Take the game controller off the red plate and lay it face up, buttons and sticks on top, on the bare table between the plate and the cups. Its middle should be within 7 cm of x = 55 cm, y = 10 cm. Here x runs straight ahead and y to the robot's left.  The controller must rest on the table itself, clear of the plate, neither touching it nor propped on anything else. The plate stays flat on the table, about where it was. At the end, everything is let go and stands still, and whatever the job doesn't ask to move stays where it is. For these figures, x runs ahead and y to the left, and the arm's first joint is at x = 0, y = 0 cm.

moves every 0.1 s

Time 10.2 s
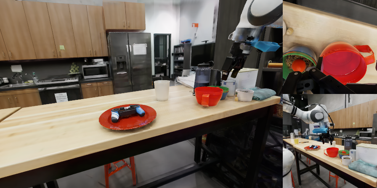C516 R605533403487598518416499445088e656459279

R485500499500494499500
R470500498499488498500
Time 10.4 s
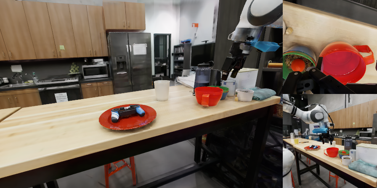C516 R605533403487598518417499445088e656459279

R467500498499487498500
R459499500499485498500
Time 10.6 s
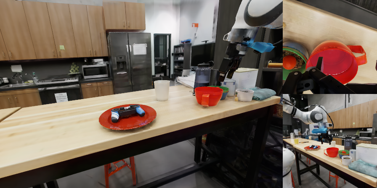C516 R599534402487598516422500438088e656458282

R455497502499485498500
R450496503499484498500
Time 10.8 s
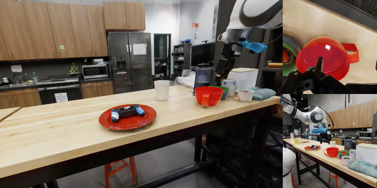C516 R593534401488598515427501432088e656457285

R461496504499488498500
R460497505499488498500
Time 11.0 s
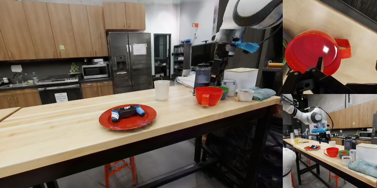C516 R587534401488598514431502428088e655456288

R458497504499487499500
R451496503499485499500
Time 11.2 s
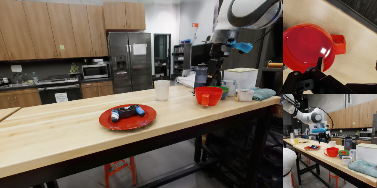C516 R582534400488598513436503423088e653455291

R461496504499488499500
R459497504499488499500
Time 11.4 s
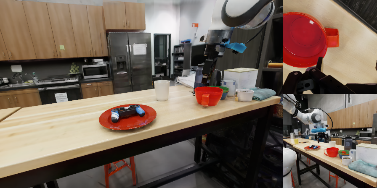C516 R576534400489599512441503420088e651454294

R456497504499487499500
R450497503499485499500
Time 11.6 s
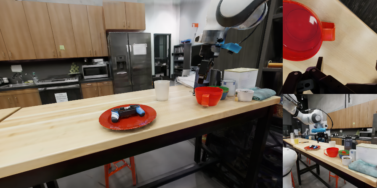C516 R571534400489599512446504416088e649453297

R460497504499489499500
R458497504498488499500
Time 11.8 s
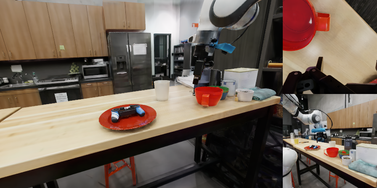C516 R565534399489599511451504413088e647452300

R456497504498487499500
R450497502498485499500
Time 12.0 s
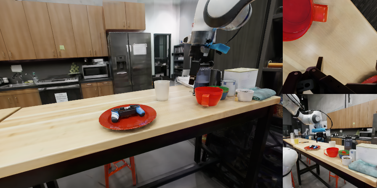C516 R559534400489599510457505410088e644451303

R460497502498488499500
R458498501498488498500
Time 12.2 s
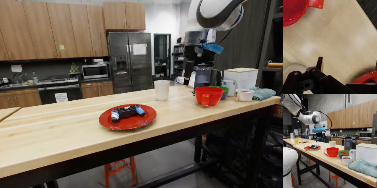C516 R553534399490599509462505407088e641450306

R456498501498487498500
R451498500497485497500
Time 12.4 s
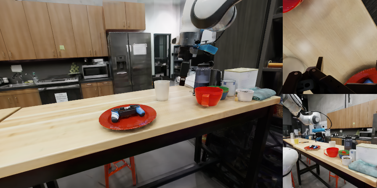C516 R548534399490599509468506405088e638450309

R462498500497489498500
R460499500497488498500
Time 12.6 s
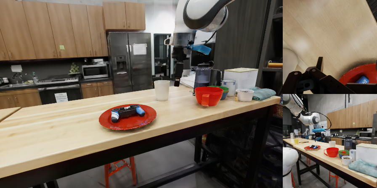C516 R542535399491599508474506404088e634450312

R458499499497487497500
R452499498497485497500
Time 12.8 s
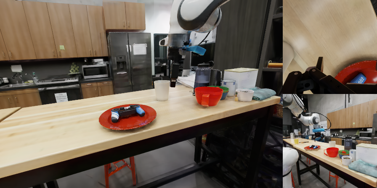C516 R536535399491599508480506402088e630450315

R462498498497488498500
R460500499497488497500
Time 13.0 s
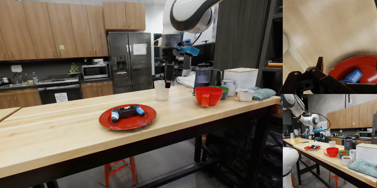C516 R530536398492599507487506401088e627451317

R458501499496487497500
R452501499497485497500
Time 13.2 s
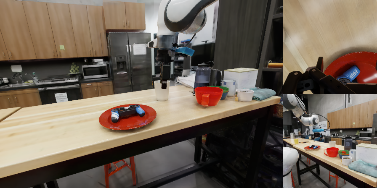C516 R525536398493600506493506400088e623452320

R461500499497488498500
R460501499497488497500
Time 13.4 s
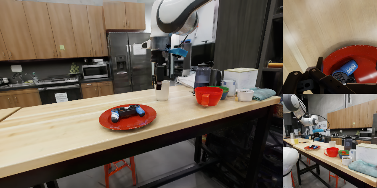C516 R519537398493600505499505400088e618453323

R458502500497487497500
R452502499497485497500
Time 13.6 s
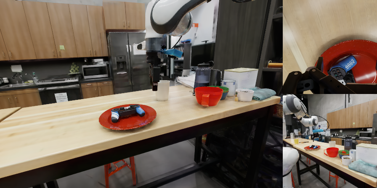C516 R514538397494600504505505400088e614454325

R462501500497489497500
R460503501498488497500
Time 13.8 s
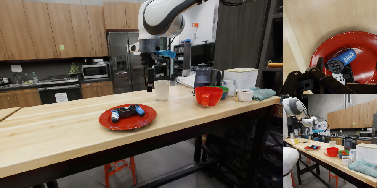C516 R508539397495600503511504401088e610456328

R458504501498487497500
R456504501498485497500
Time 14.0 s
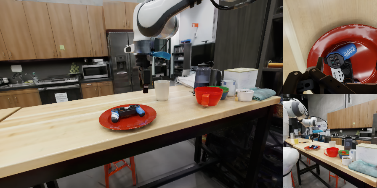C516 R504540396495600502516503401088e607457329

R464503502499488497500
R467503503499490497500
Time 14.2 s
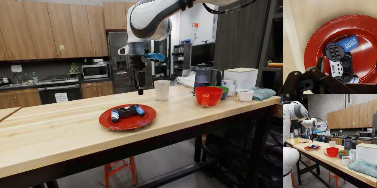C516 R497541396496600501523502403088e602460332

R472503504500491497500
R475501504500491497500
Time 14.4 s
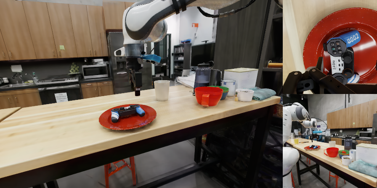C516 R493542396496600500527501404088e598462334

R478501504500492497500
R481500504500493497500
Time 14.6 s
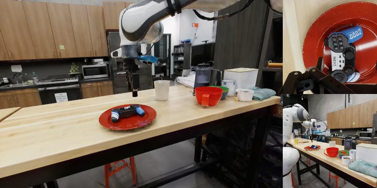C516 R490543395497600500530501405088e596464335

R484499504501494497500
R487498504501495497500
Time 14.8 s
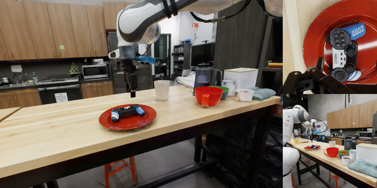C516 R488544396498600500532500405088e594466336

R488498503501495497500
R488498503501495498500
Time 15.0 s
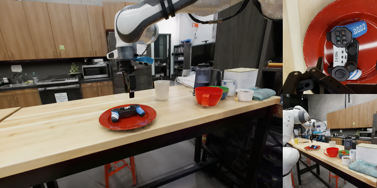C516 R487544396498600500534500406088e593467337

R489498503501495498500
R492497503501496498500
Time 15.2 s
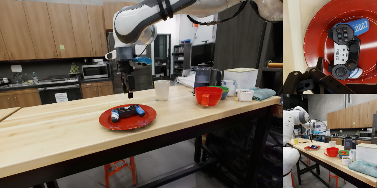C516 R485545396498600500536500407088e591468337

R495497503501497498500
R497496503501498498500
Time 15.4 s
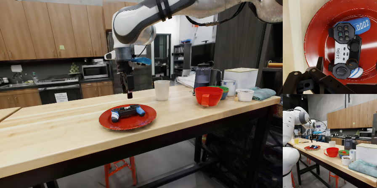C516 R485545396498600500536500407088e591468338

R498495503
R499495503
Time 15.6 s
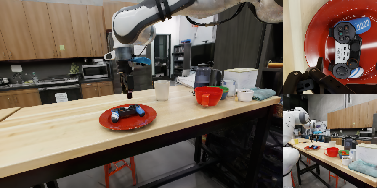C516 R485545396499600500536500407088e591469338

R499495502
R499496502
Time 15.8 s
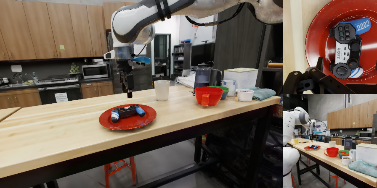C516 R485544396499600500537500407088e590469338

R499498501
hold
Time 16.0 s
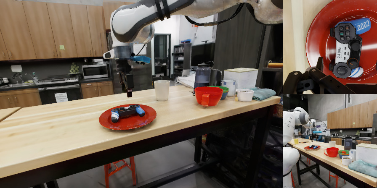C516 R484544396500600500537500407088e590469338

hold
hold
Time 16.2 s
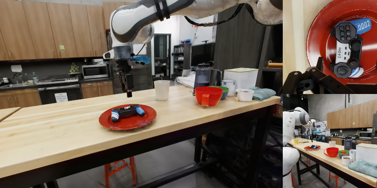C516 R484544396500600500538500407088e590470338

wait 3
R498513494
R495527488500501500500
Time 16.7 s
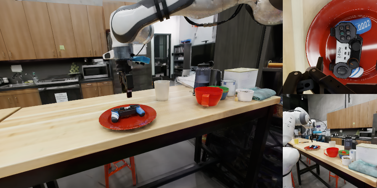C516 R484544396500600500538500407088e589470338

R494529487
R495538491500503501500
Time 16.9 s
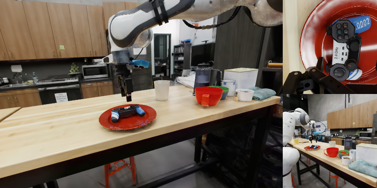C516 R483549394502600499539499408088e588471338

R496543495501504502500
R498537499501505502500
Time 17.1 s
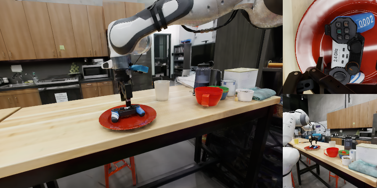C516 R483555393502600499539498408088e587472339

R500532499501505502500
R500527500502504502500
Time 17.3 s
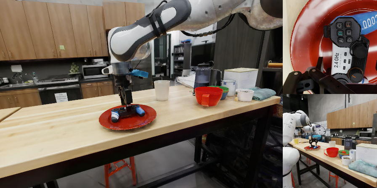C516 R482560393502600499538498407088e586473339

R501517500502504502460
R501510500502503502460
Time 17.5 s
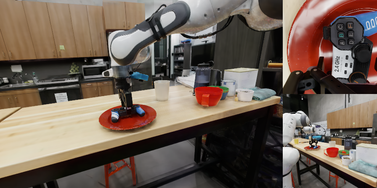C516 R483563393502600499538498407081e586473339

R501504500502503502460
R500502500502503502460
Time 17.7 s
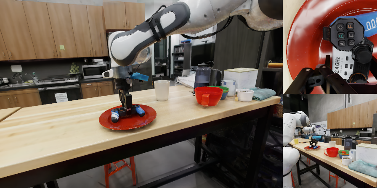C516 R483563393502600499538498407062e586473339

R500502500502503502460
R500502500501503503460
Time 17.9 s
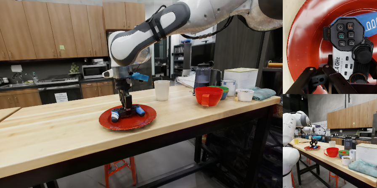C516 R483563393502600499537498407058e586473339

R500502500501503502460
R501502499501502502460
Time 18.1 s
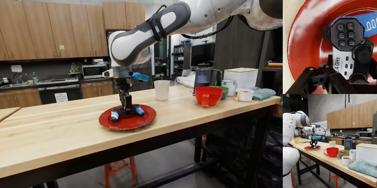C516 R482563393501600500537499407058e586473339

R501502499
R502503499
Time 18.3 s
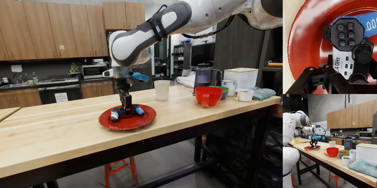C516 R482563393500600500536500407058e587472339

R502503499
R502503499
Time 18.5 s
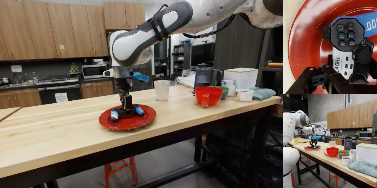C516 R482563393500600501536501407058e587472339

R502494499
R502485499
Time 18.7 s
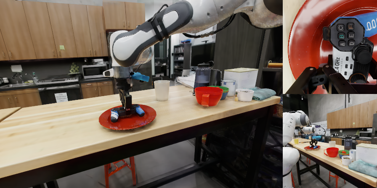C516 R482563393499600501535501406058e587471339

R511467502
R521449505
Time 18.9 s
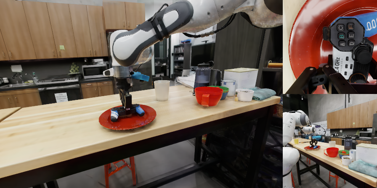C516 R483561393499600501535501406058e588471338

R521451505
R518460503
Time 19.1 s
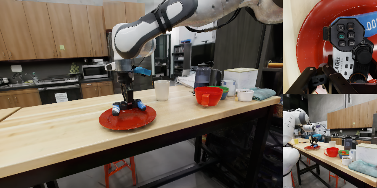C516 R485555395499600502534502406058e590469338

R512474499
R508486497498498498490
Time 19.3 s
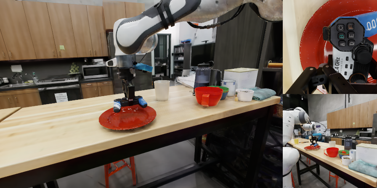C516 R486552395499600502533503406058e592468337

R506490496497498498490
R503490498498498499490
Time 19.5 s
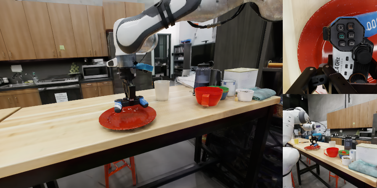C516 R487552395500600501534501406058e592467337

R501490499
R499492500
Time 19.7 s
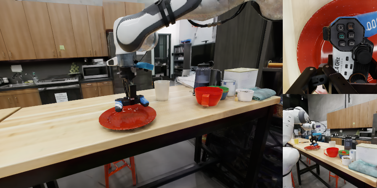C516 R488551394501600501535501406058e592467337

R498495501
R497498501
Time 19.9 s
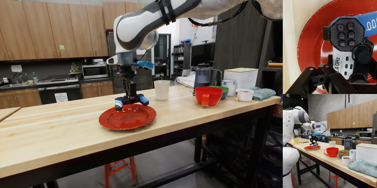C516 R488549394500600500535500406058e593467337

R498500501
R498502501
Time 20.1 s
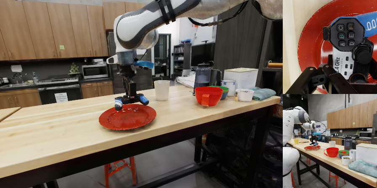C516 R488549394500600500535500406058e593467337

R498502501
R498502501
R498502501
R498502501
R498502501
R498501501
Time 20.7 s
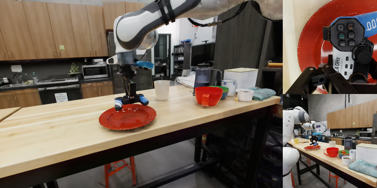C516 R488550394500600500535500406058e592467337

hold
hold
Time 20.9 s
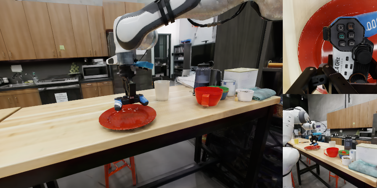C516 R487550394500600500535500406058e592467337

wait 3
R515500504
R529500508
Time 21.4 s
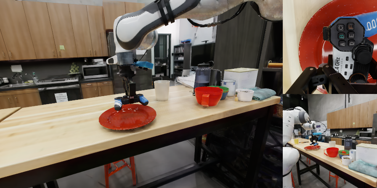C516 R488550395500600500535500406058e592467337

R534500508
R544499508
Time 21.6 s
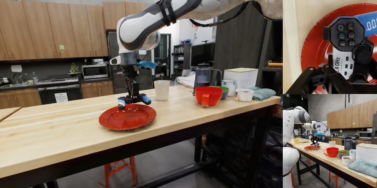C516 R492550398501600500535499406058e594466337

R549498507
R551498506
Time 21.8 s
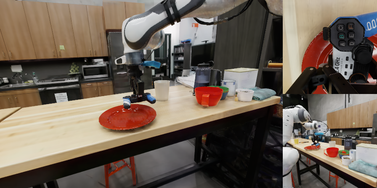C516 R498550400502600499535498406058e597464337

R553498506
R554499506
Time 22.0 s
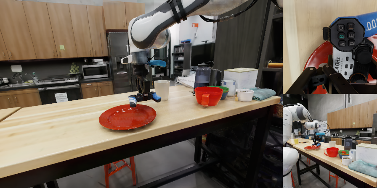C516 R505550402502600499534498406058e601462336

R553500505502499502490
R553500505502499503490
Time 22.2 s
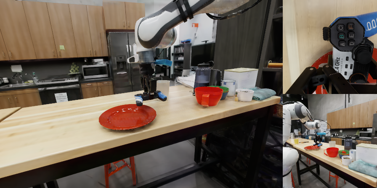C516 R512549404503600499535498406058e605460334

R553501505502499503490
R551501505502499503490
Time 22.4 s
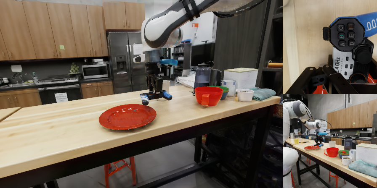C516 R519549406502600498535498406058e608458332

R552503505502500503490
R551505505502500503490
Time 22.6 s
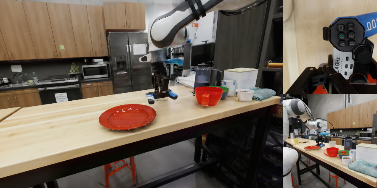C516 R526549408502600498535498406058e612456331

R549507505502499503490
R539515502502499503490
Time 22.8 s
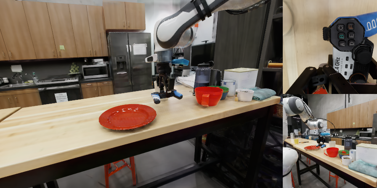C516 R533550410502600498535498406058e615455330

R528521499502499503490
R519525496502499502490
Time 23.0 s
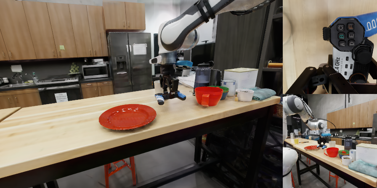C516 R537553411502600498535498406058e616455329

R513524495502499502490
R510520495502499502490
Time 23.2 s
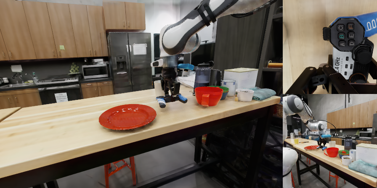C516 R538557410502600498535497406058e616454329

R509516497502500502490
R508512499502500502490
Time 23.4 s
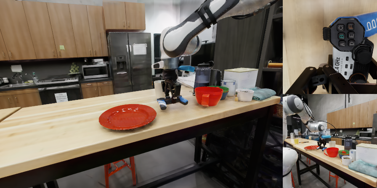C516 R539559410502600498535497406058e616454329

R506511499502500503490
R505512499503499503490
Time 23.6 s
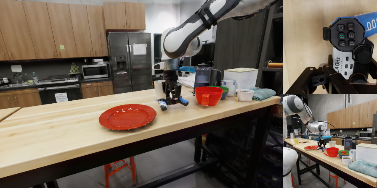C516 R539560410502600498534498406058e616454329

R504513499502499502490
R504513498
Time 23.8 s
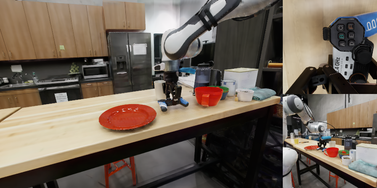C516 R540561410502600498535498406058e616455329

R503511499
R502508500502499502490
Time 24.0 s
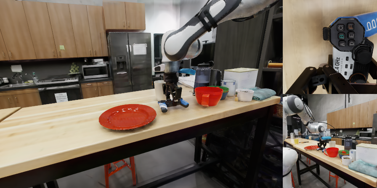C516 R540562410502600498535497406058e616455330

R502506500502499502490
R502505500502500502490
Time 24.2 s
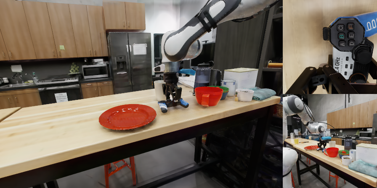C516 R540562410502600498535497406058e616455330

R502504499502500502490
R502504499502500502490
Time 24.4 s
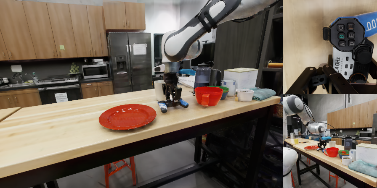C516 R540563410501600499535498406058e616455330

R503504499
R503502498
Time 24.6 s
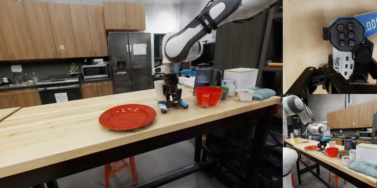C516 R540564410501600499535499406058e616455330

R503499498
R503499497
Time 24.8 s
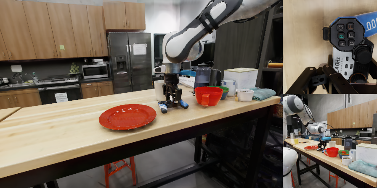C516 R540564410500600500535500406058e616455329

R502500498
R501500498
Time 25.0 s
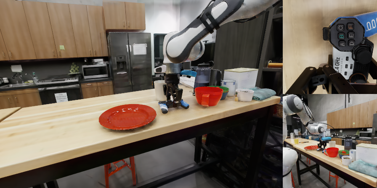C516 R540564410500600500535500406058e617454329

hold
hold
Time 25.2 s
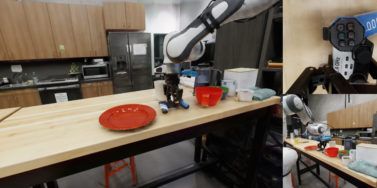C516 R541564410500600500535500406058e617454329

hold
hold
R499500500500500500530
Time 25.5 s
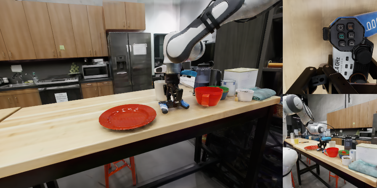C516 R541564410500600500535500406058e617454329

R499500500500500500530
R499500500500500500530
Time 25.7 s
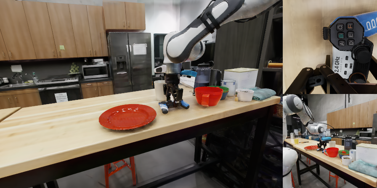C516 R540564410500600500535500406070e617454329

R499500500500500500523
R500500500500500500514
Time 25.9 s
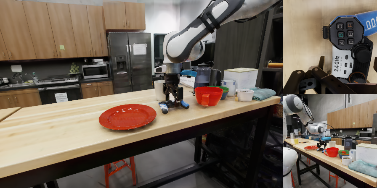C516 R540563410500600500535500406086e617454329

R500500501500500500505
hold
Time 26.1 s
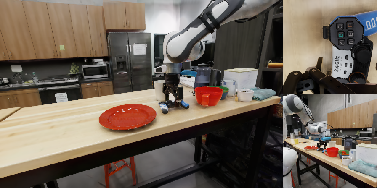C516 R540563410500600500535500406088e617454329

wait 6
R500476500
R500452500
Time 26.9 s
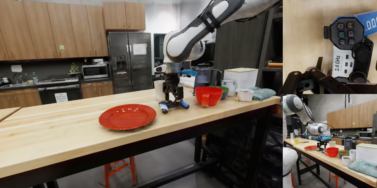C516 R540561410500600500535501406088e618454328

R500431499
R502419498
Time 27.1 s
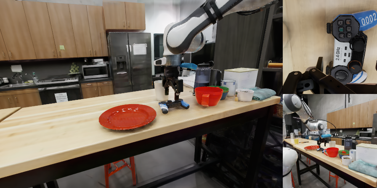C516 R540551410499600501535501406088e620453326

R503440497
R503466498
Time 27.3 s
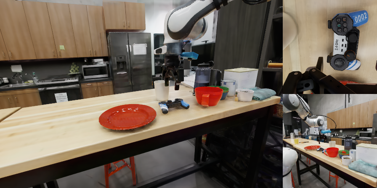C516 R540541410498600502535503406088e622452323

R503490498498500498500
R502502499498500497500
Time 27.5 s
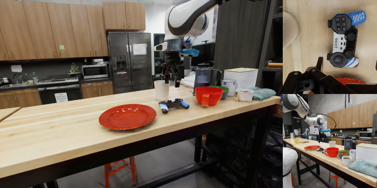C516 R540539410497600502535503406088e623452323

R502504499498500497500
R502503499498500497500
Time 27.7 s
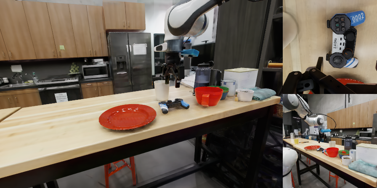C516 R540539410498600502535502406088e623452323

R501502501
R500500502
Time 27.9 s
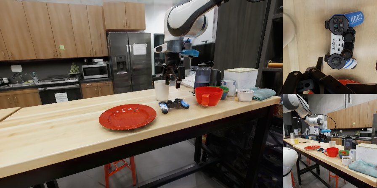C516 R540540409499600500535500406088e622452323

R500499503
R500499503
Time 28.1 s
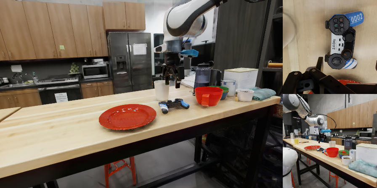C516 R540540409500600500535500406088e622452324

R500499502
hold
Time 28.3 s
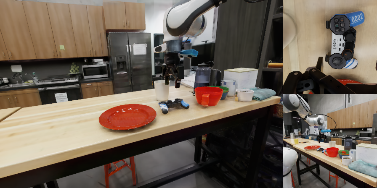C516 R540540410500600500535500406088e622452324

hold
hold
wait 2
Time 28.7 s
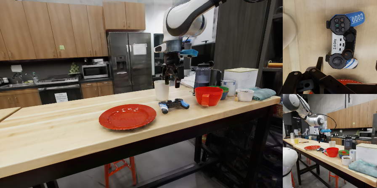C516 R540540410500600500535500406088e622452324

hold
hold
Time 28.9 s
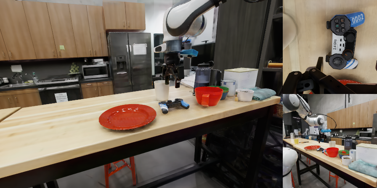C516 R540540410500600500536500407088e622452324

hold
hold
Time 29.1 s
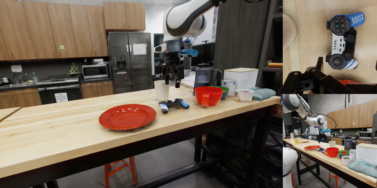C516 R540540410500600500536500407088e622452324

hold
hold
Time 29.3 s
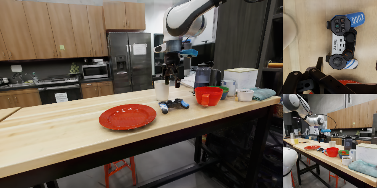C516 R540540410500600500536500407088e622452324

hold
hold
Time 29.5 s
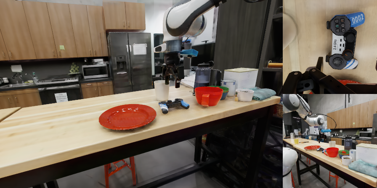C516 R540540410500600500536500407088e622452324

hold
hold
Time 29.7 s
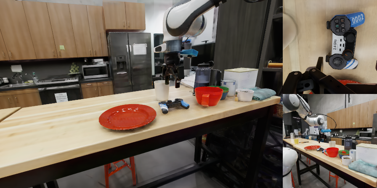C516 R540540410500600500536500407088e622452324

done
